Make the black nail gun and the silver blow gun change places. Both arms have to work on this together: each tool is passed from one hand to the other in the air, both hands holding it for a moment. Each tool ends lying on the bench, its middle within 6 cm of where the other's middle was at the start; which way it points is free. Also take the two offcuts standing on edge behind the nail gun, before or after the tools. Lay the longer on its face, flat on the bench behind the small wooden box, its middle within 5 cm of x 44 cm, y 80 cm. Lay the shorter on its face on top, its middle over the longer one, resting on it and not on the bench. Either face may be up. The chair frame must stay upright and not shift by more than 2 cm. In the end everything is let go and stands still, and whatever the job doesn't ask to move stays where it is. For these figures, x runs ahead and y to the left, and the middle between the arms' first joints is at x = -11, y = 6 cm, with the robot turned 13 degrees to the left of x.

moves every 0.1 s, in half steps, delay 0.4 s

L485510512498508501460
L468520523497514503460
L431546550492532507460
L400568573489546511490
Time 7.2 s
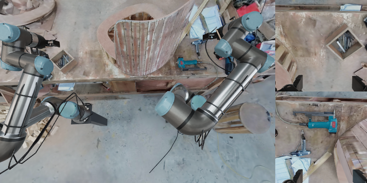C570 R615676407497588547400500494088 L362678396497588547400499496088

L368588596484560515463
L346600611482570515477
L329608619483576517491
L323614624483578517492
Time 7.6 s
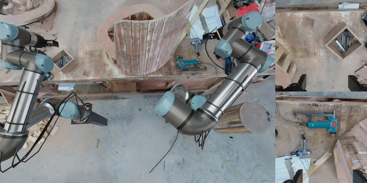C570 R615676407497588547400500494088 L357681400499589545400496504062

L319618625483580517500
L317618626481580518500
L317620626481580518500
L315620627481582518500
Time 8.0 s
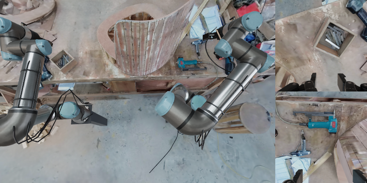C570 R615676407497588547400500494088 L342691411504592539405492529041

L317622626479582517500
L317622626479582517500
L317622626479582519500
L317622626479582519500
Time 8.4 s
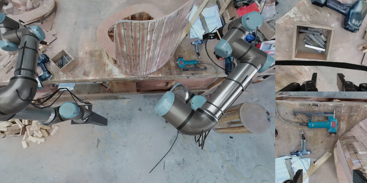C570 R615676407497588547400500494088 L318707429508596528423488563039

L317622626479582519500
L317622626479582519500
L324618621480578516500
L330616615480576516500
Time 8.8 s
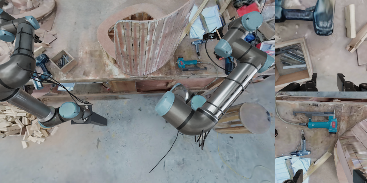C570 R615676407497588547400500494088 L299719442509598518447489584039

L359596595484562515500
L386580576487550511500
L424554548492534507500
L453534529495520504500
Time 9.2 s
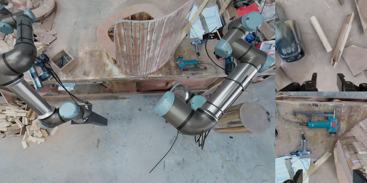C570 R615676407497588547400500494088 L277733458505600507479494598039

L473520515496510501500
L488510507
L493506503
L496504501
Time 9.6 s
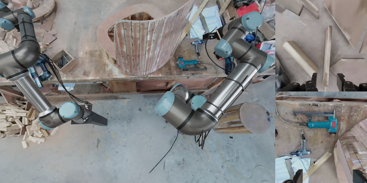C570 R615676407497588547400500494088 L262743468501600501503499600039

L498504501
L497504499
hold
hold
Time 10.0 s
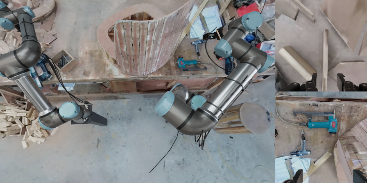C570 R615676407497588547400500494088 L260744469500600500504500600039

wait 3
L496522501
L494540502
L493566503
L491588504
L493590503
L494586502
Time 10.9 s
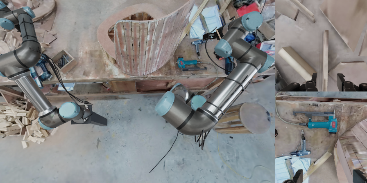C570 R615676407497588547400500494088 L260746469500600500504500600039

L498576501
L500568500
L500552500
L500536500
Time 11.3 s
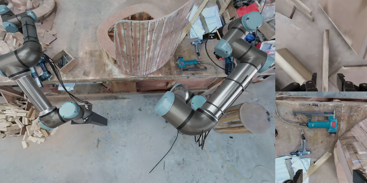C570 R615676407497588547400500494088 L259756470500600500504500600039

L500522500500502500460
L500512500500502500460
L500504500500502500460
hold
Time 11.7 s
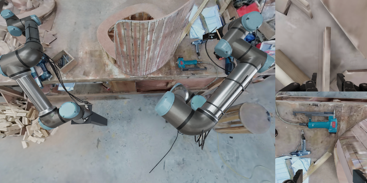C570 R615676407497588547400500494088 L259763470500600500504500600039

L500500500500500500471
L502498499500500500486
L502478499500500500490
L502458499500500500490
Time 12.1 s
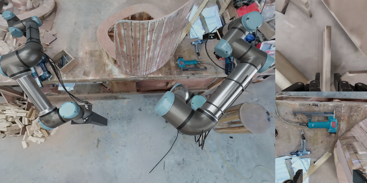C570 R615676407497588547400500494088 L259765470500600500505500600014

L502430499500500500490
L501400502
L500372504
L499354503
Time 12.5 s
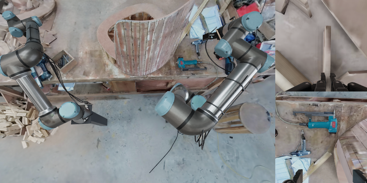C570 R615676407497588547400500494088 L259765469501600499505501600010

L501360502
L501372502
L500406500
L500436500
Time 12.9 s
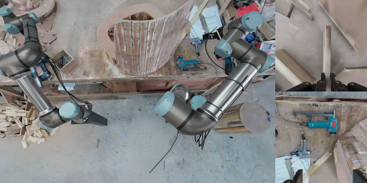C570 R615676407497588547400500494088 L259755469501600499505501600010

L500460500
L500476500
L501484502
L503492501
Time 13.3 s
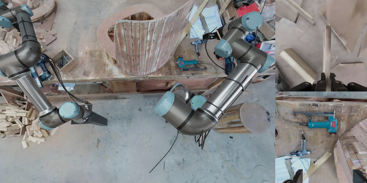C570 R615676407497588547400500494088 L259740470501600499505501600010

hold
hold
L501504502
L501506502
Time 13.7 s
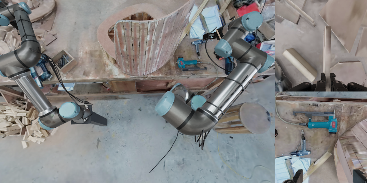C570 R615676407497588547400500494088 L258737470501600499505501600010

L501506502
L501506502
L501506502
L500506500
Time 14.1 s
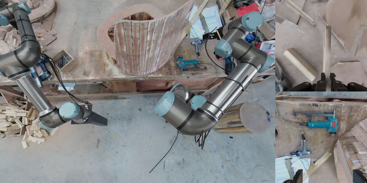C570 R615676407497588547400500494088 L258737470500600500505500600010

L502506499
L502506499
L502506499
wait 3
L514504503497492499490
L528504506494484496490
L563504512488464490490
L590506517482448486490
L620512522475430480490
L640514525469418475490
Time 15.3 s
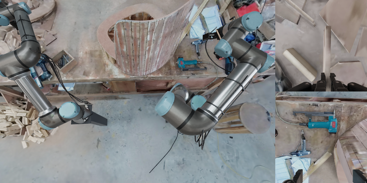C570 R615676407497588547400500494088 L259737470501600499504501600010

L654514526467410474490
L661514528466406472490
L665512529464404473490
L666512530463404471490
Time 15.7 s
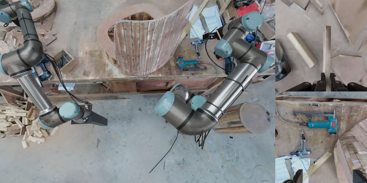C570 R615676407497588547400500494088 L268737471507600494485507599010

L668512530463404471490
L668512530463404471490
L667522528462406468490
L668532523460408464490
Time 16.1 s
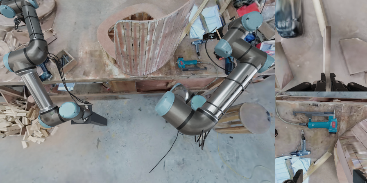C570 R615676407497588547400500494088 L290738475524596485447526581010

L658550516461418455490
L650572506462428446490
L629598495465444436490
L612616485467458431490
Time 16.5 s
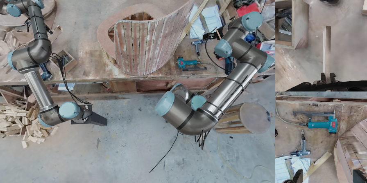C570 R615676407497588547400500494088 L307740478540590484427542554010

L584618478475474435490
L562622476479484440490
L540602480486490452490
L523584487491494465490
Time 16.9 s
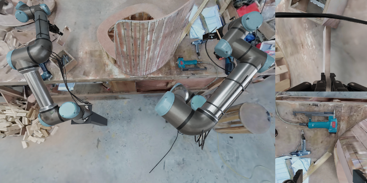C570 R615676407497588547400500494088 L327749479565575487428566520010

L512570491495496476490
L504558494496498484490
L499542498498500490490
L499532498498500494490
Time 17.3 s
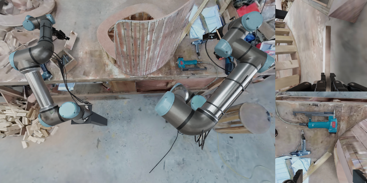C570 R615676407497588547400500494088 L334760477580558487443582510010

L497520499499500496514
L497514499499500498512
L497510499499500498512
L498508501499500498512
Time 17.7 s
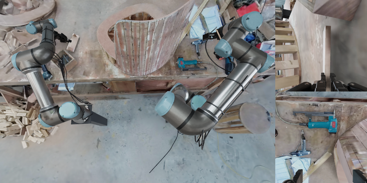C570 R615676407497588547400500494088 L335768476585551487450586508010

L498508501499500498509
L498506501
L498506501
L497506499
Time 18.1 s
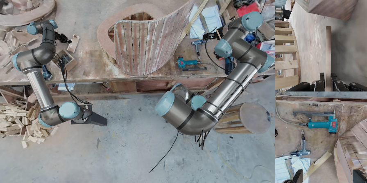C570 R615676407497588547400500494088 L335768476585550486450586508018

L499506498
L499506498
L499506498
L499506498
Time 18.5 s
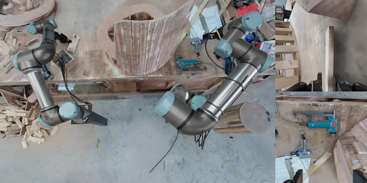C570 R615676407497588547400500494088 L335768476586550486451587508022

L499506498
L500506500
L500506500
L500504500
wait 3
R508514514499490498472 L484500502
R515530528497482497472 L468500506
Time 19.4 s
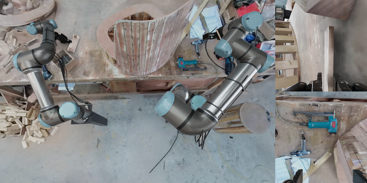C570 R615676407497588547400500494088 L335769476586550486451587508022

R534564562495460493472 L453490507501500504500
R552596589492440490490 L443484509500500506500
R566626616489422487481 L440450506503500518500
R578646635488408485500 L439420504505502530500
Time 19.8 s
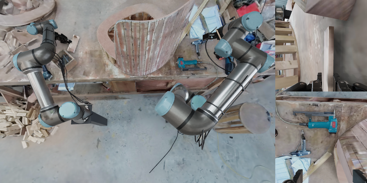C570 R616677407497588547400501492088 L334769476586549486451587508022

R584658646487402483500 L413406486514512546527
R587664653487396483500 L387396473522520558528
R588668657487396483500 L350410451530534568527
R590670656487394483500 L321430432534542572527
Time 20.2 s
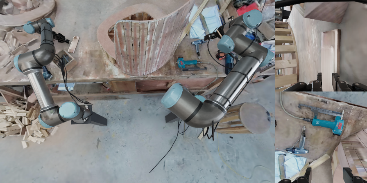C570 R622689419489590541406504467060 L327767477584553486448585508022

R591670658487394483500 L301446418538550576516
R593672657487394483500 L290456411540554577500
R593672657486394482500 L282460408540556577500
R593672657485394482500 L280460407540558577500
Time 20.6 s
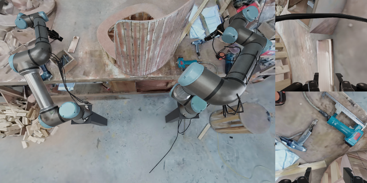C570 R632705435481593531425507434060 L316757474570570485433571519040

R589666652485396482500 L289462410537556574500
R586662645485400484500 L300464414535554570500
R570636621489418487500 L335468428529544559500
R557610598492434490500 L368472441524534546500
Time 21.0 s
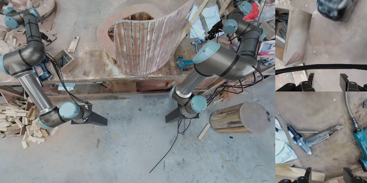C570 R644728456478596515466506406060 L288752462537592487421539548050

R538574565493456494500 L412478461517522532500
R521546539496472495500 L446484476510514520500
R512526521497486499500 L472488487504508511500
R506514510499492498500 L485490495502504506500
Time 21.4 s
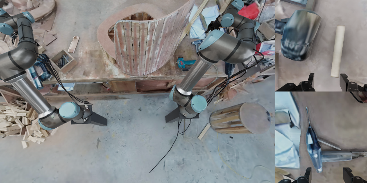C570 R654746472481598501505502400060 L265749453509600496427509568050

R502506506 L493492498
R501504502 L497492499
L497492499
L500494500
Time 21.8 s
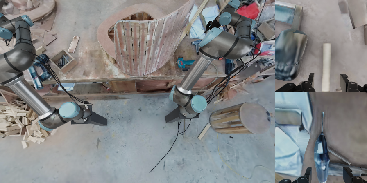C570 R657751477483598497516500401060 L259748450501600499431501572050

L500494500
L500494500
L498494501
L498492501
L498494501
L498494501
L500494500
L500494500
L500494500
L500494500
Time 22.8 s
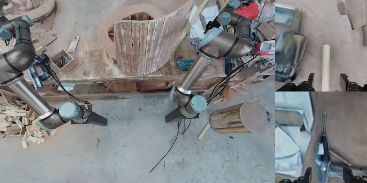C570 R657752477483599497517500401060 L259747450500600499431501572050

L500496500
L498496501
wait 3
R496520501 L501518502
R491542504 L501536502
R483574506 L501566502
R478600509 L501592502
R479602508 L501598502
R481598505 L503594501
R484586502 L502584499
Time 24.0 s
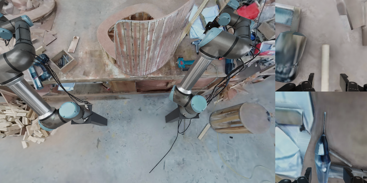C570 R656754478483599497517500401060 L259748450500600500431500572050

R485576499 L502576499
R489556500 L502560499
R491540499 L502544499
R494524500500500500460 L502530499500498500460
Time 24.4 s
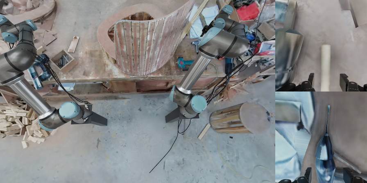C570 R654766478483599497517500401060 L259759450500600500431500572050

R496512500500500500460 L502520499500498500460
R498506501500500500460 L502514499500498500460
L504510499
R500500500500500500460 L504508499499500498461
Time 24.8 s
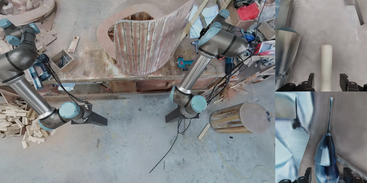C570 R653773478483599497517500401060 L259765450500600500431500572050

R500500500500500500460 L502506499497500499475
R500484500500500500460 L502486499497500499480
R500466500500500500460 L502464499497500499480
R500432500 L502436499500500500480
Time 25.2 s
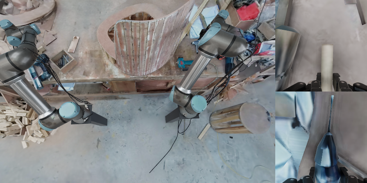C570 R653773478483599497517500401047 L259766450500600501430499572022

R501400502 L501410502
R501378504 L501378502
R501366502 L501360502
R501378502 L503366501
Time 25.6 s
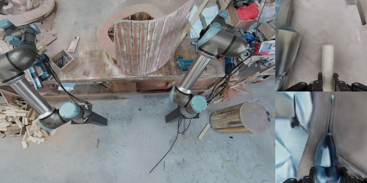C570 R652772478483598497517500401047 L259764450500600499430501572020

R501392502 L503378501
R501424502 L502412499
R501450502 L503442501
R501470502 L503466501
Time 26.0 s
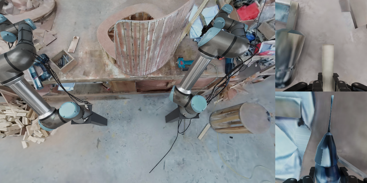C570 R653758478483598497517500401047 L259750450500600500430500572020

R501482502 L501480502
R501488502 L501488502
R501490502 L501492502
R501494502 L501494502
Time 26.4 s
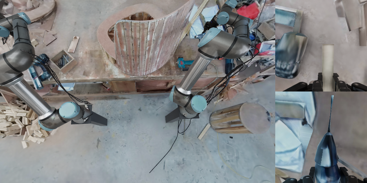C570 R653751478483598497517500401047 L259741450500600500430500572020

L501494502
L503494501
L503496501
hold
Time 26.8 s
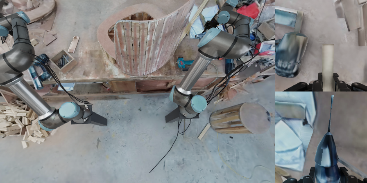C570 R653749478483599497517500401047 L259740450500600500430500572020

hold
hold
hold
hold
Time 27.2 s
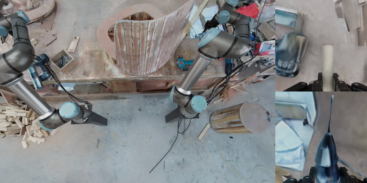C570 R653748478483599497517500401047 L259739450500600500430500572020

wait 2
R489494483498498501490 L518500508496496495490
R478486466498494501490 L537500518494490490490
R456464429498488501490 L583500537487480477490
R434446397500482500490 L620504557483470466490
R414428366500478500490 L661504573476460455490
R398418342500474500490 L688504586472452449490
R389410328500474500490 L706502594470448443490
R383408320500472500490 L715502597469444441490
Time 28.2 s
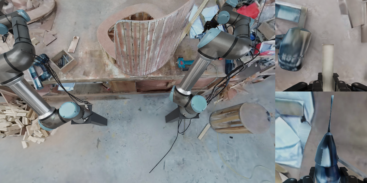C570 R649746473483598496520500402047 L265738453506600497427506568020

R378410318501474502490 L720506598466444438490
R376410316501474502490 L722512597465444436490
R371414316500476500490 L712534583466450434490
R369416317500478500490 L701556571467454431490
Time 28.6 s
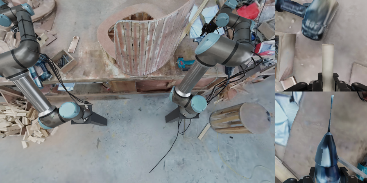C570 R637736455484599495530500405047 L288738464529595490419530551020

R365420316500480500490 L672584547469464431490
R363422317500482500490 L647608527473472431490
R359424318500486500490 L614620506478480438490
R358428321500488500490 L584624491484488446490
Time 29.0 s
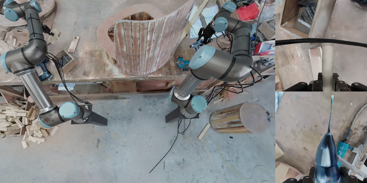C570 R622725433484598493540500408047 L314741475556582487422557527020

R354432322500490500490 L555606487489492459490
R351434324500494500490 L532590488493496471490
R346438328 L514574492494498479490
R340442330 L504562494496498484490
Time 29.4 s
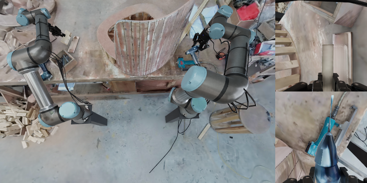C570 R605715411484598492546500411047 L331753478577562487439578512020

R332448337500502500490 L501546497496500491490
R326452342 L497532499498500494490
R317458352500506500490 L497520499499500496514
R311462361500510500490 L496514500499500498513
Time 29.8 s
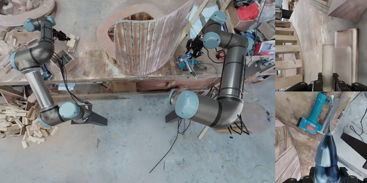C570 R587707390485599492549500413047 L336763476584552487449585508020

R303468372500512500490 L496510500499500498513
R296474381500516500490 L496508500500500500513
R288478395501518502490 L496506500500500500511
R281482404501520502490 L496506500
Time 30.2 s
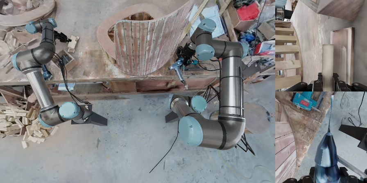C570 R565701372485599492547500412047 L336766476585550486450587508020

R276488415501522502490 L496506500
R271492423501522502490 L497506499
R268498431500524500490 L497506499
R266502438500526500490 L497506499
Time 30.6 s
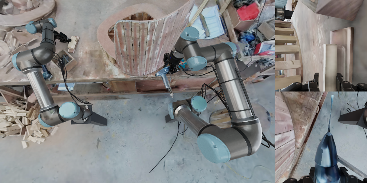C570 R541699359485599493541500409047 L336766476585550486451587508033

R273504446500526500490 L497506499
R282506451500526500490 L497506499
R320506460500520500490 L497506499
R354506466500516500490 L497506499
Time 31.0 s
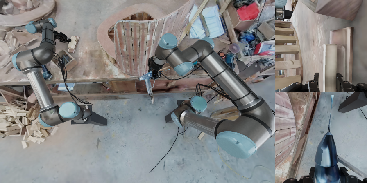C570 R517698351484599495533501406047 L336766476585550486451587508033

R401504478500510500490 L497506499
R439502487501506502490 L497504499
R467500493
R484498498
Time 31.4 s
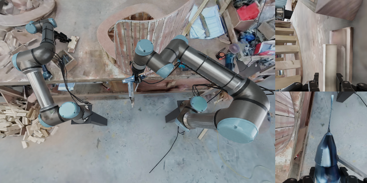C570 R489699345483599496523500403047 L336766476585550486451587508033

R493498498
R496498501
hold
hold
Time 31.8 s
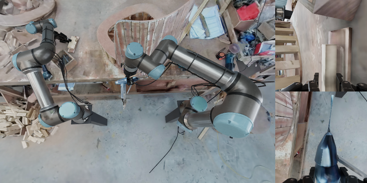C570 R482699343483599497520500402047 L335767476585550486451587508033

L484498502
L468498506
L453488507501500502500
L443480509500500506500
L445442506504498522500
L450408504505498536500
L465392492508494561500
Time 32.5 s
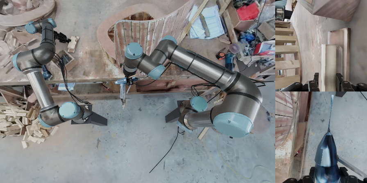C570 R482699343483598497520501402047 L334766476585550486451587508033

L480376482513492579500
L499388470514490593500
L511398462515486601500
L518406457518484607500
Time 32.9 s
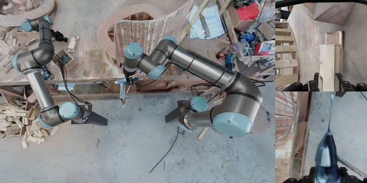C570 R482699344483598497520501402047 L326760477580559487442581509033

L521412453518484609500
L522414451519484611500
L524414450521484610500
L533406436522488607500
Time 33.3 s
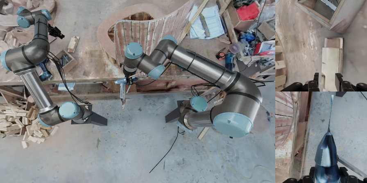C570 R482699344483598497520501402047 L326748474556582492418557510033

L545398423524492607500
L570392394523506583500
L593392368521520560500
L615398347518536530500
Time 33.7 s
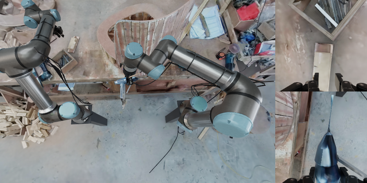C570 R482699344483598497520501402047 L329737467508600501401508507033

L628406333513548506500
L636414323508556488500
L640418319505560479500
L646422317503562475500
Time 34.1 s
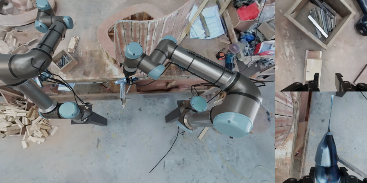C570 R482699344483598497520501402047 L336726457477597509403476508033

L648424317503562473500
L651426318501562474500
L653428319501560474500
L656430320501560474500
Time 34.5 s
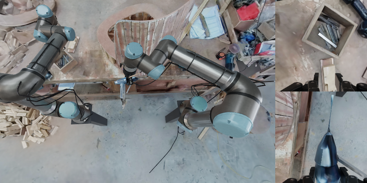C570 R482699344483598497520501402047 L354714434483597519407478531033

L661432322501560476500
L663436323501558476500
L667438326500558478500
L669442328501556480523
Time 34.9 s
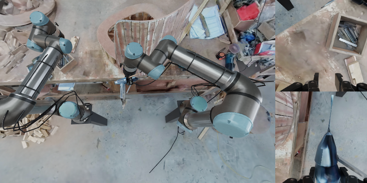C570 R482699344483598497520501402047 L373705412499598521416488553033

L671444331501554480523
L673448332502552482523
L675450336500552483523
L678454339501550485512
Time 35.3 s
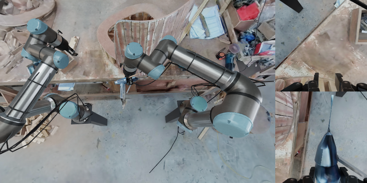C570 R482699344483598497520501402047 L393697391514597520431494572033

L681456340501548487500
L685458345502546489500
L687460346502546489500
L685462356502544489500
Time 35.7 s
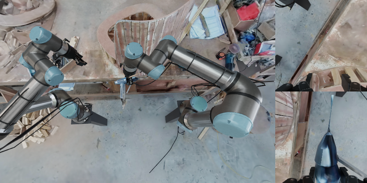C570 R482699344483598497520501402047 L415690372525595517448499585056

L679464363503540490500
L649472387502534493500
L621478408502526495500
L581486437500518496500
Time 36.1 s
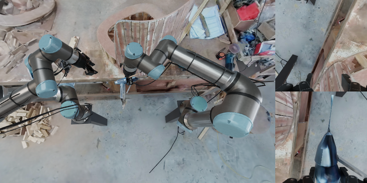C570 R482699344483598497520501402047 L437685354532594512466500594056

L550492462501510497500
L526494479
L513496489
L506498493
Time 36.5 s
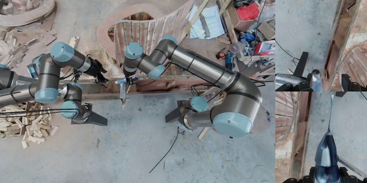C570 R482699344483598497520501402047 L455682341536593508479500598056

L503498497
hold
hold
hold
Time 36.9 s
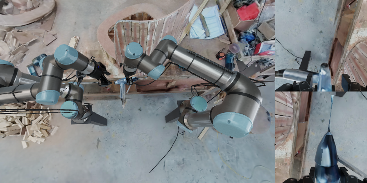C570 R482699344483598497520501402047 L458681339537593508481500598056

L508520499
L513538501
L523564504
L528584506
L530586506
L528582506
L526574505
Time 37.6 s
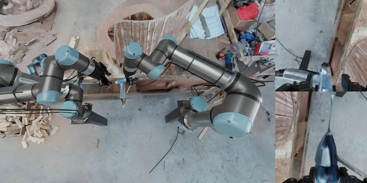C570 R482699344483598497520501402047 L459684338537593508481500598056

L524566506
L517550504
L512536504
L507522502500500500460
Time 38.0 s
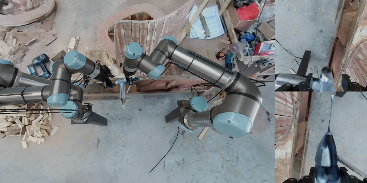C570 R482699344483598497520501402047 L463694339537593508481500598056

L503514501500500500460
L500508500500500500460
L500504500
L500502500500500500460
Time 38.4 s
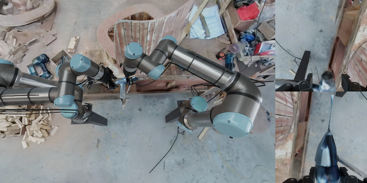C570 R482699344483598497520501402047 L465699340537593508481499598056

L499502498498500501469
L499502498498500501470
L499502498498500501470
L499502498498500501470
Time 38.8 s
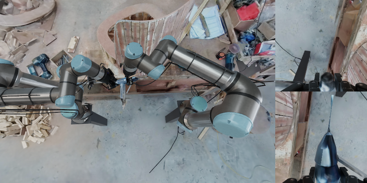C570 R482699343483598497520501402047 L465700340537593508481499598030

hold
hold
hold
R500500500500500500519
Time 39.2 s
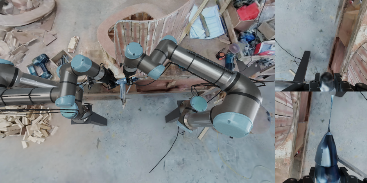C570 R482699343483598497520501402047 L465700340537593508481500598030

R500500500500500500519
R500498500500500500519
R500498500500500500519
R503484501500500500519
R504470500500500500505
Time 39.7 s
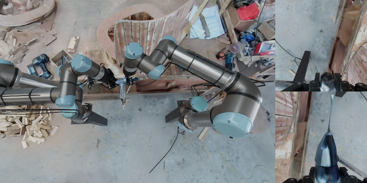C570 R482699343483598497520501402047 L465700340537593507481500598030

R511440502
R516416502
R519398504 L479502506
R520386503 L459504511500498500490
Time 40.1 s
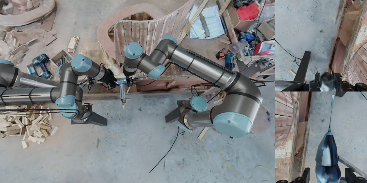C570 R482698343483598497520501402066 L465700340537593507481500598030

R518398502 L413506525500494500490
R515410501 L372510534500490500490
R511438500 L333512545501488502490
R508462499 L304516552501486502490
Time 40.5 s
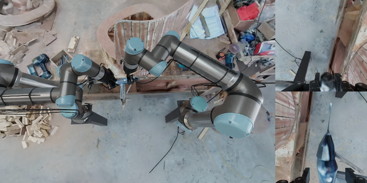C570 R483688344483598497520501402066 L464700340536593507481500598030

R504480500 L286518557499484503490
R502490499 L277520560499484503490
R502494499 L276526565499480503490
L276532569499474503490
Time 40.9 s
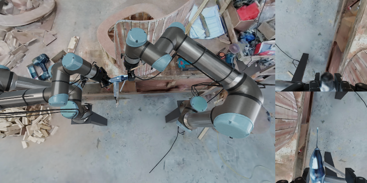C570 R485678344483598497520501402066 L448701345536593509477500597030

L285544581501466502490
L290556589500458500490
L305574605500446500490
L319590619500434500490
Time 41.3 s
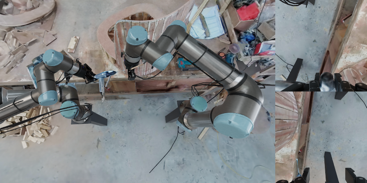C570 R485677344483598497520501402066 L425703352534593510471500596030

L344610635502422499490
L363626645502412499490
L396640652502404499490
L419650656502396499490
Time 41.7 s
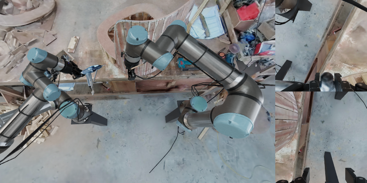C570 R485677344483598497520501402066 L400710363531594516455500589030

L446662654504398499490
L466672650504402499490
L482676631504420499490
L493680616504436499490
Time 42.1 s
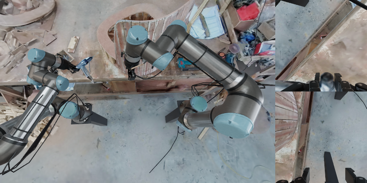C570 R486677344483598497520501402066 L382726383523593528423500564030

L499674592502456499490
L503668576502472499490
L506640554500484500490
L505612536500492500490
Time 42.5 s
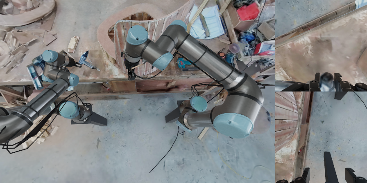C570 R486677344483598497520501402066 L378747401511593535405499531030

L503586520
L502566510
L500544504
L499528503
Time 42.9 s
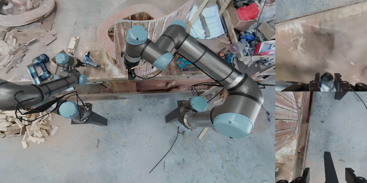C570 R485677344483598497520501402066 L379766410507593537402499520030

L500516500500500500522
L500510500500500500522
L500506500500500500522
L500504500500500500522
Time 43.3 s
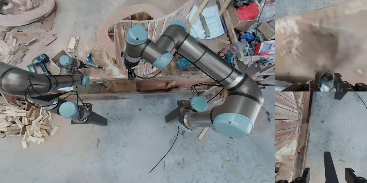C570 R485676344483598497520501402066 L379773411507593537402500519030

L500502500500500500520
L500502500500500500505
hold
hold
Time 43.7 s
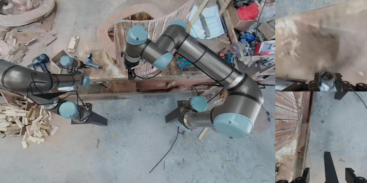C570 R485676344483598497520501402066 L379774411507593537402500519039

L497480493
L496460484
L497424480
L496392478
L490350478500498500500
L483314479
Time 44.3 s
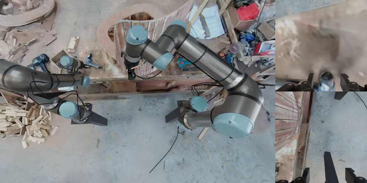C570 R485676344483598497520501402066 L379773411507593537402500519052

L434316474500484500512
L387328468499472498512
L336378463497460499512
L299422457497450499512
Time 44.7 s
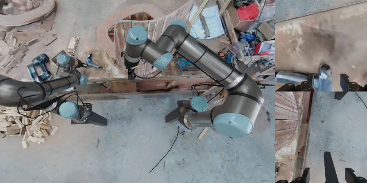C570 R485676344483598497520501402066 L378760408507593536402500519052

L277460455497446499500
L264482456497442499500
L258494456497440499500
L255502455496440500500
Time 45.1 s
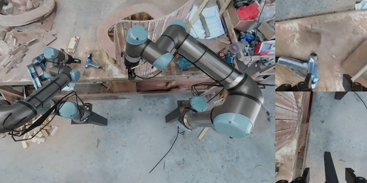C570 R485676344483598497520501402066 L363741405502593536400500507064

L254506456496438500500
L254508456496438500500
L265524458497442499500
L278540459497446499500
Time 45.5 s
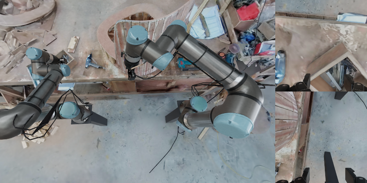C570 R485677344483598497520501402066 L335740400494594534402500482064

L330554469497458499500
L375564477497470499500
L424550486500482500500
L458536492500490500500
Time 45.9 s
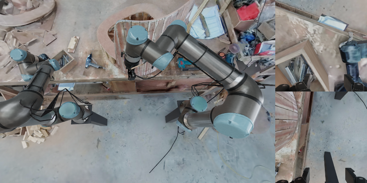C570 R485677344483598497520501402066 L306742395486594530409500458064

L479520495
L490510497
L495504498
hold
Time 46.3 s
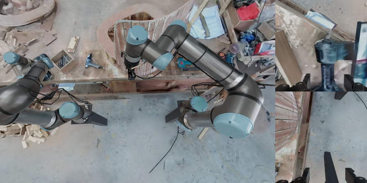C570 R485677344483598497520501402066 L292748392483595528415500448064

hold
hold
hold
hold
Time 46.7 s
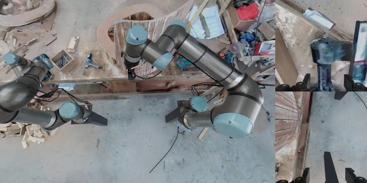C570 R485677344483598497520501402066 L291750392483595528415500447064

L498518507
L496536512
L493568520
L491596527
L489598528
L489594528
L490584523
L491578521
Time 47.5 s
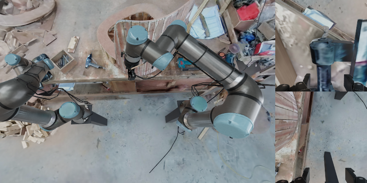C570 R485677344483598497520501402066 L290755393483595528415500447064

L490570519
L492564518
L492550514
L495536510
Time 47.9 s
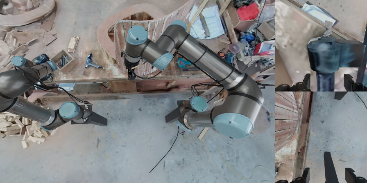C570 R485677344483598497520501402066 L288765396483595528415500447064

L497520508500500500460
L498510505500500500460
L499504503500500500460
hold
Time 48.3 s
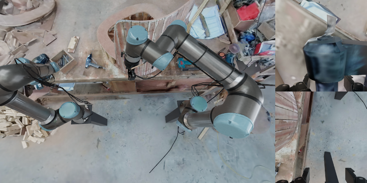C570 R485677344483598497520501402066 L287772398483595527415500447064

L501500502500500500460
L500500500500500500460
L502500499500500500460
L502500499500500500460
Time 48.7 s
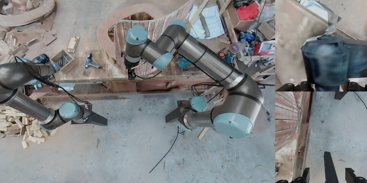C570 R485677344483598497520501402066 L287774399483595528415500447041

L500490500492500497490
L499480503486500491490
L498466505475500484490
L495450508466500479490
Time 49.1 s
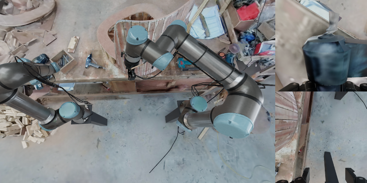C570 R485677344483598497520501402066 L287774399483595528415500447041

L491434514458500473490
L488422520449500468490
L485410527441500463490
L479404534435500459490
L475402542431500456490
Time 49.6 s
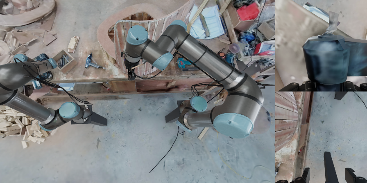C570 R485677344483598497520501402066 L287771399490598516415500447041

L471400548429500455490
L471400548431500456490
L472398545432502458490
L492384523444506466490
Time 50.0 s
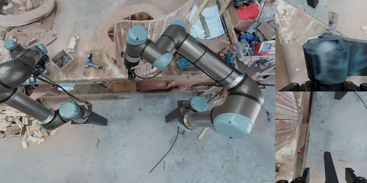C570 R485677344483598497520501402066 L285762403503600494415500447041

L507370502456512474490
L524356480465516481490
L535348469473520485490
L541344463476522488490
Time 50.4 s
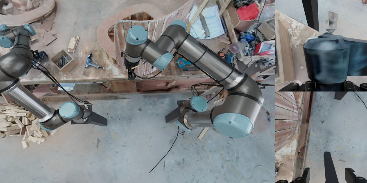C570 R485677344483598497520501402066 L281749409523590463415500447041

L542342458479522489490
L539356462484520491490
L534372466486518492490
L525408475492512495490
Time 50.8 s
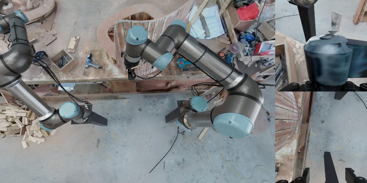C570 R485677344483598497520501402066 L283735407527582450412500452041

L516440485495508498490
L510464492
L505478496
L504486499
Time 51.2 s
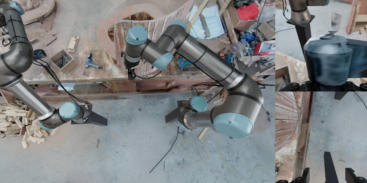C570 R485677344483598497520501402066 L287718403526577441409500459041

L502490499
L503490501
L503492501
L503492501
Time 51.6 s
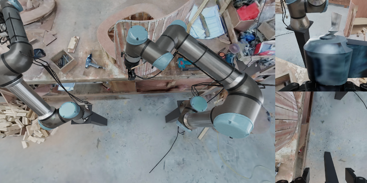C570 R485677344483598497520501402066 L289714401526575439408500462041

L502494499
L500494500
L500494500
L500496500
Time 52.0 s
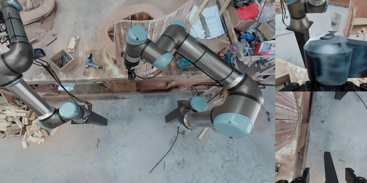C570 R485677344483598497520501402066 L289713401525575439408500462041

L500496500
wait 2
L518486497500510500490
L536474495500520500490
L574454486503538501490
L604440479503552501490
L632428471503566501490
L651422463503576501490
L663422455503580501490
L670424447503582501490
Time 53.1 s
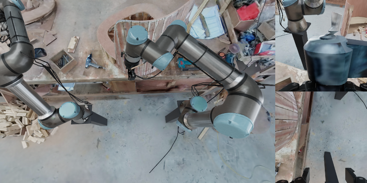C570 R485677344483598497520501402066 L294709400519576437404500471041

L675430441504582500490
L676436434504582500490
L677446430504580500490
L676452424503578501490
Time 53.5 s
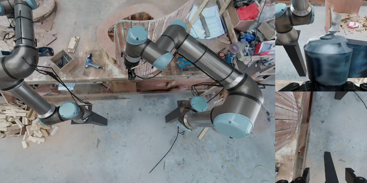C570 R485677344483598497520501402066 L313699396498577436400500503041

R495504498498502507500 L676462417503576501490
R490506497496502517500 L676468413503574501490
R480514493494504534500 L674478407502570499490
R473516491492504550500 L672484402502568499490
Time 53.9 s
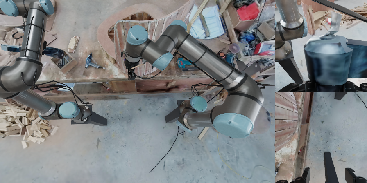C570 R485677344483598497520501402066 L335691389477578442407499536041

R466520490488504564500 L671492398502564499490
R461522487488504573500 L669498394502562499490
R459524488487504578500 L669504392502558499490
R458524486488504580500 L668506390501556497490
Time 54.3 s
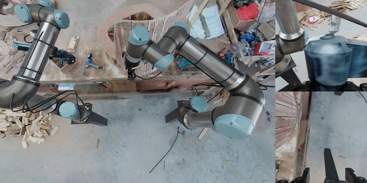C570 R484678344474596496519501402066 L356687378460578452422498562041

R458524486489506582500 L669508392501554497490
R460522485487506582500 L672508395499552498490
R462522485488506580500 L675506398499550498490
R464520484487504578500 L677506402502548499490
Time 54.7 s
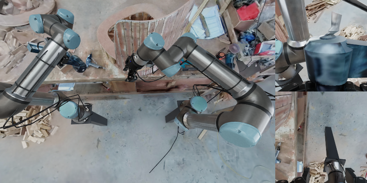C570 R479681343446584491517501401066 L377687366450579465440498580041

R471518486489504566500 L681504407501546497490
R477514485491502555500 L683502412501544497490
R487512488493502537500 L690500420501540497490
R495508491496500523500 L692498426501538497490
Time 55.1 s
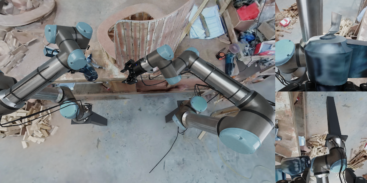C570 R473684341421560490513501401066 L399688354445580476459499591041

R498504494498500511500 L691496435501532497490
R499502496 L689496444500528496490
R499502498 L661496457500520496490
L636496469501514497490
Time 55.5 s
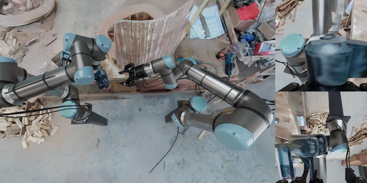C570 R470685340410541489512500401066 L421688344442581487476498597041

L593498479501508497490
L558500488
L531500492
L516502496
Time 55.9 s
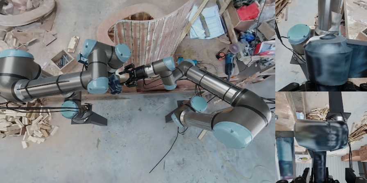C570 R470685340409539489512500401066 L440687339442581493486498599041

L507502497
L506502498
L504502499
hold
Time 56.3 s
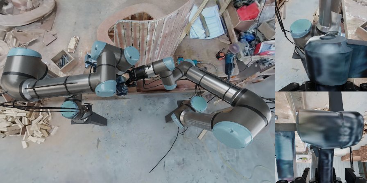C570 R470685340409539489512500401066 L448687337443582495489498599041

R482506498
R466512496
R444520494
R426526492501502502500
R424528491
R424528491
R433526492
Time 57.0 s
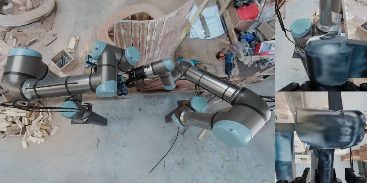C570 R468687339409539488512500401066 L449687337443582495489498599041

R438522494
R454516496
R467510498
R480506499500500500460
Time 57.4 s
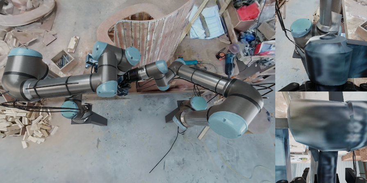C570 R459690338409539489512500401066 L449687337443582495489498599041

R489502500500500500460
R494500502500500500460
hold
R499498503501500502460
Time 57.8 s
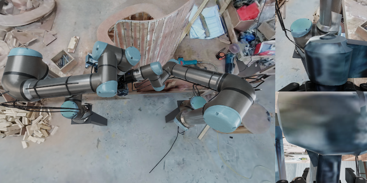C570 R454692337408539489512500401066 L449687337443582495489498599041

R498498501501500502460
R498498501501500502460
R500498500500500500460
hold
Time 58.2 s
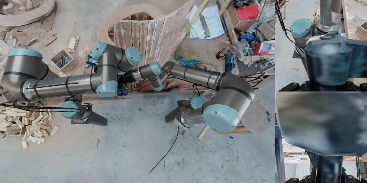C570 R453693337409539489512500401041 L449687337443582495489498599041

hold
hold
hold
L500498500500502500531
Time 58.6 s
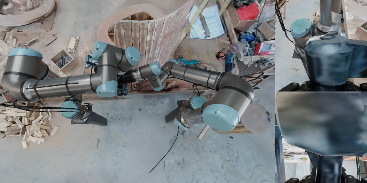C570 R453693337408539489512500401041 L449687337443582495489498599041

L500498500500502500531
L501498502500502500531
L501498502500500500531
R498496501 L502498499500500500529
R498494501 L502500499500500500513
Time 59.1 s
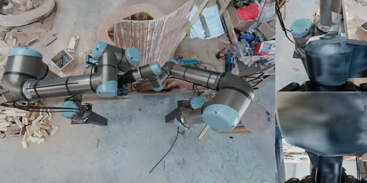C570 R453693337408539489512499401041 L449687337443582495489498599041

R498494501 L513484499
R499494503 L522468502
R499494503 L541444501
R501496502 L555424504
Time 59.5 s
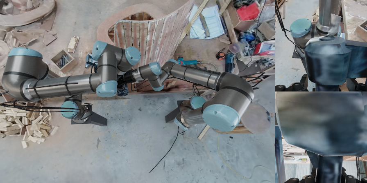C570 R453693337409539489512499401041 L449686337443582496489498599072

L569390508
L582362511499498498500
R522502496499496496490 L530350527502492489500
R543506490499490492490 L476346539502484478500
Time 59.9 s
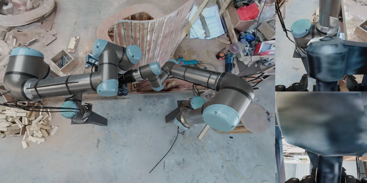C570 R453693337409539489512499401041 L452682337443582496489498599072

R579512482495482482490 L409378559505476468500
R607518478495476476490 L358408572508468460500
R630522476494472472490 L327460584511460457500
R643524475493470471490 L312504592513454456500
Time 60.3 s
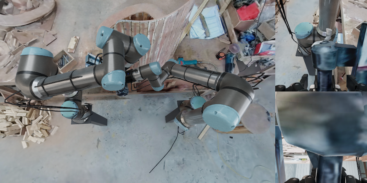C570 R454693337409540488513499401041 L459665339446584495488498599072

R651526476493470471490 L316554595516448459500
R655526479493470471490 L323590596518446463500
R656524483492472473490 L337622595518444468500
R658520486493472475490 L348646595519444471500
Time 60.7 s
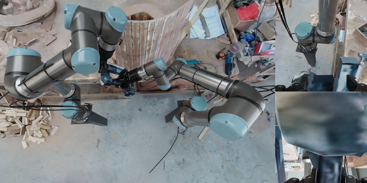C570 R467695335415549479522496403041 L442655348461592492474498596072

R667520494495472476490 L356660594518444474500
R675520499496474478490 L362668594517444476500
R692522510498474479490 L368674596517444478500
R704522518498476479490 L373676598517444478500
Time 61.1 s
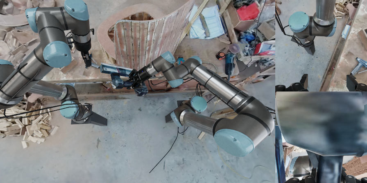C570 R485699334426559468533490406041 L421666360478597492452497588072

R713522529500478483490 L381678604518446480500
R717520541499482487490 L388680610518446480500
R716518554502486493490 L399680616517448483488
R715518563503488497490 L406682624517448483488
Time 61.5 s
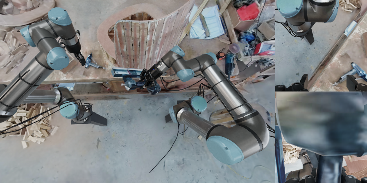C570 R504702335435565461540486410041 L407683371489599495435497576072

R712518573504492500490 L420682632516450485488
R709520580505494502490 L428682637517450487490
R707522587505496502490 L441680643515452490500
R707522592503496503490 L450678648516454492500
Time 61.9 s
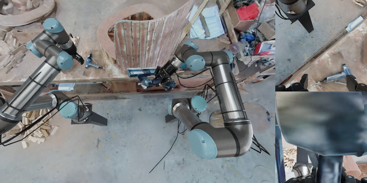C570 R533706342443569456546483413041 L393707386498600502418498557072

R705524597504496505490 L461670644514456492500
R703526600502498506490 L468662641514460492500
R702528607502498506490 L476634616510466494500
R701530609502498506490 L482610593509474496500
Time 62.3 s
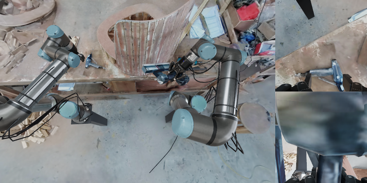C570 R558708353444571457548486414041 L385728403503600509408499539059

R698534614501500508490 L487576561506482498500
R695536618501500508490 L492548535504490499500
R689538624501500508490 L494528517
R685540630501500508490 L496516506
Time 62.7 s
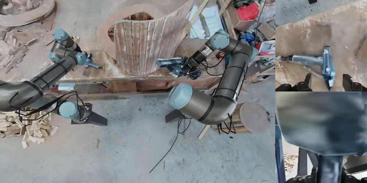C570 R583711365443570457550488414041 L382745420504599516403500524059

R678544639501500508490 L496510501
R672546646501500508490 L497508499
R660550655502500506490 L499508498
R652552662504500505490 L499506496
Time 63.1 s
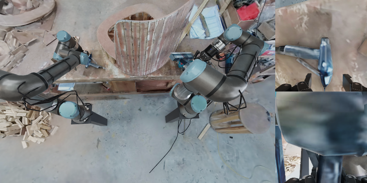C570 R603715378441569458550490414041 L381750424503598518402500520059

R639554667 L499506496
R628556671505498502490 L499506496
R616556674507498502490 L499506496
R607558677506498500490 L499506496
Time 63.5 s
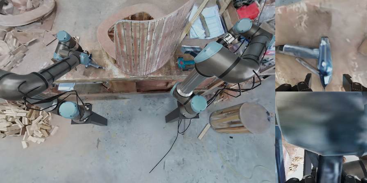C570 R624720396439567458550492414041 L381751425503598518402500520059

R598558681508498499490 L499506496
R590560684508498499490 L499504498
R581560683509498496490
R574560681509498496490
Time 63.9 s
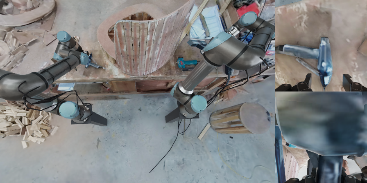C570 R642727419439568460551495414041 L381751424503598518402500520059

R559552653507498497490
R547542628507498497490
R530530585
R518518551
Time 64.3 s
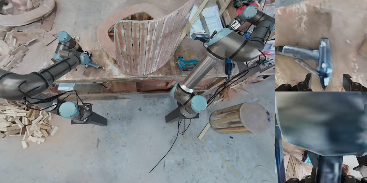C570 R653734441440570462551498414041 L381752424503598517402500519059

R508510527
R502504512
R500502504
hold
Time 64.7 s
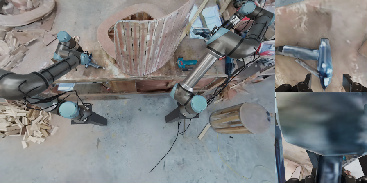C570 R659739456441572464552500415041 L381752424503598517402500519059

hold
hold
hold
R495518498501500497490 L501522504
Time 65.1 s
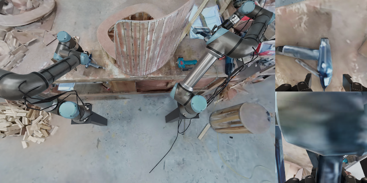C570 R659740458441573464552500415041 L381752424503598517402500519059

R492536497503500492490 L503544507500498500500
R485560495506500489490 L504576511
R483574496509500484490 L503602514
R481588495512500480490 L503604514
R478596493513500478490 L503598514
R481592495515500477490 L502586512
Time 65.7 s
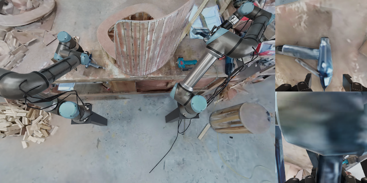C570 R658743457442573465552500415041 L381754425503598518402500519059

R483588494514500475490 L502576510
R488578496517500472490 L501558508
R492570497519500467490 L500542504
R497564499522500464490 L501526502498498501460
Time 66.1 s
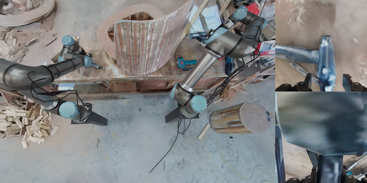C570 R656754457448579468552500415041 L382766427503598518402500519059

R500560500525500460490 L500514500498498501460
R503554501525500460490 L499508498498498501460
R503546501524500461490
R505538502522500464490 L500502500500500500460
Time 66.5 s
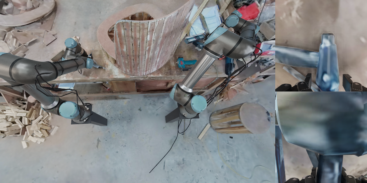C570 R655764457458587474552500415041 L382773428503598517402500519060

R505532502520500469490 L499500498500500500460
R505522502515500477490 L499484498500500500460
R504514500509500486490 L499466498500500500460
R503508501505500492525 L499434498
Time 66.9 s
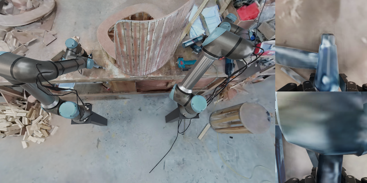C570 R655770457473595483552500415041 L382773428503598517402500518047

R502504499502500495525 L501402502
R502502499503500497525 L501382502
R502502499501500497525 L501370502
R502500499501500497525 L500382500
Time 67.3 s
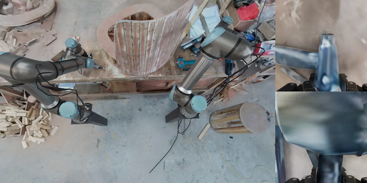C570 R655773457481597488552500415041 L382771428503599517402500518047

R501500497499500498509 L500396500
L500428500
L500454500
L500474500
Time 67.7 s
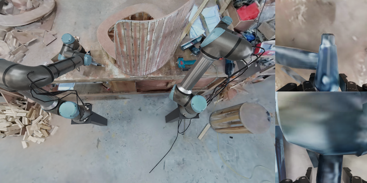C570 R655774457482598489552500415066 L382758428503599517402500518047

L500486500
L500492500
L501494502
hold
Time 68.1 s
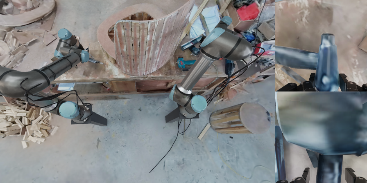C570 R655774457482598489552500415066 L382750428503599517402500518047

hold
hold
hold
hold
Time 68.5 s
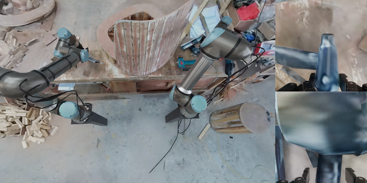C570 R655773457483598489552499415066 L382749428503599517402500518047

R504482505 L481496496
R507464506 L463488493500498500490
R512436508 L416474483500494500490
R517412511 L379460474500490500490
R523378515 L337458466500486500490
R528350517 L307462461500484500490
R531330520 L288474455500482500490
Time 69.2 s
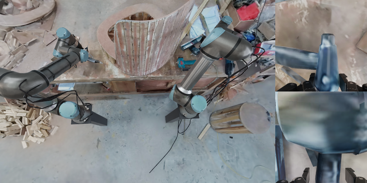C570 R655771457483598489552499415066 L379748428503599517402500517047

R533318519 L276486453501482502490
R530342516 L271496451501482502490
R524368512 L269502450501482502490
R516410509 L268508448498482501490
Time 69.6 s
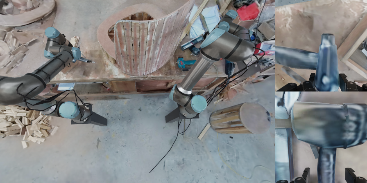C570 R658759459483598489552499415066 L363743424502598517401500512047

R510444505 L266510449498482501490
R505468502 L266510449498480501490
R504484500 L266512449498480501490
R503492501 L266512449500480500490
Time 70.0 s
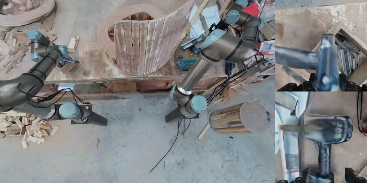C570 R661740461483598489552499415066 L335742419500598518400499505047

R503494501 L266512449500482500490
R503496501 L268520448500482500490
L270528449500482500490
L303566456500484500490
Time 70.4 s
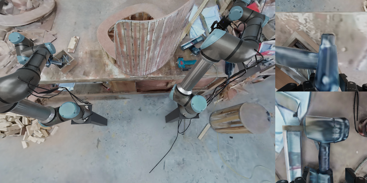C570 R662735461483598489552499415066 L304743413498599517400499496047

L336602463500486500490
L387630473500490500490
L429648482
L462634489
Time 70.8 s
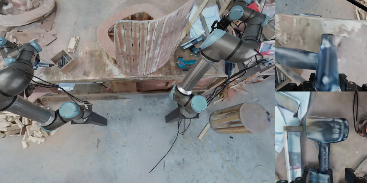C570 R662734461483598489552499415066 L276745407497598517401499488047

L482614492
L493590494
L499570496
L500548496
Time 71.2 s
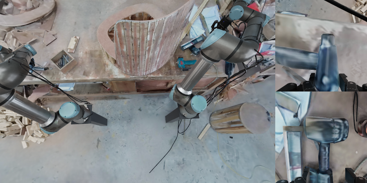C570 R662734461483598489552499415066 L263760405496598517401498484047

L501534497
L501522497497500499517
L501514497497500499517
L501510497497500499517
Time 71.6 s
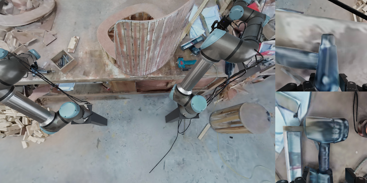C570 R662734461483598489552499415066 L262770404496598517401498484047

L501508497500500500517
L501504497500500500517
L501504497
L501504497
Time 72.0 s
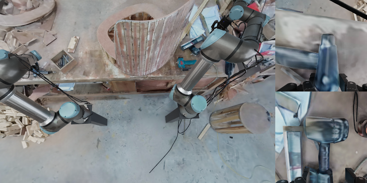C570 R662734461483598489552500415066 L262772404496599517401499484047

L501504497
L501504497
L501504497
hold
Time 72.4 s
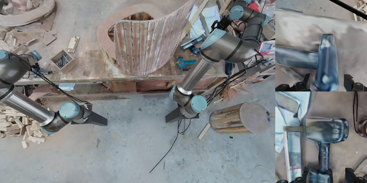C570 R662734461483598489552499415066 L262773404496598517401499484064

hold
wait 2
L501482497
L502464495
L503436490
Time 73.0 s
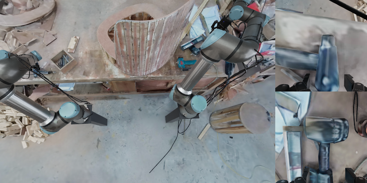C570 R662734461483598489552499415066 L262773404496599517401499484064

L502412489
L502376484
L505350479
L505332474
L507326474
L506348476
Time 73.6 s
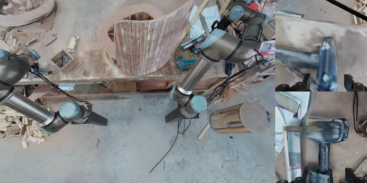C570 R662734461483598489552499415066 L262766402496599516401499484064

L505374481
L503412486
L502444493
L500466496
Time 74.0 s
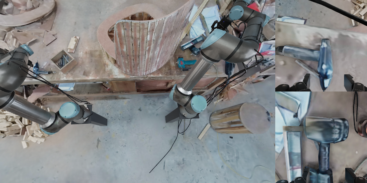C570 R662734461483598489552499415066 L263747399496599516401499484064

L499480498
L500488500
L500490500
L501492502
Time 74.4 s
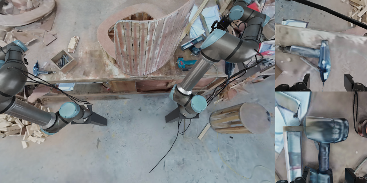C570 R662734461483598489552499415066 L263738398496599516401499484064

L499492503
L499492503
L499494503
L499494503
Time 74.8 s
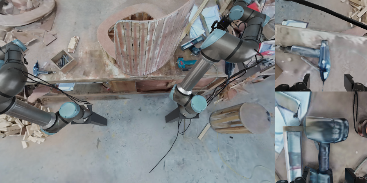C570 R662734461483598489552499415066 L263737397496599516401499484064

L500494500
L500494500
L500494500
L501494502
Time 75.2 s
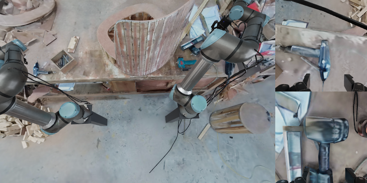C570 R662734461483598489552499415066 L263737398496599516401499484064

L501494502
L501494502
L501496502
L500496500
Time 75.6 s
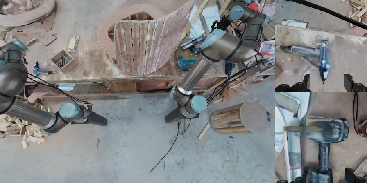C570 R662734461483598489552499415066 L263737398496599516401499484064

hold
hold
hold
hold
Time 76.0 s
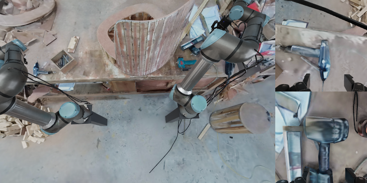C570 R662734461483598489552499415066 L263737398496599516401499484064

done
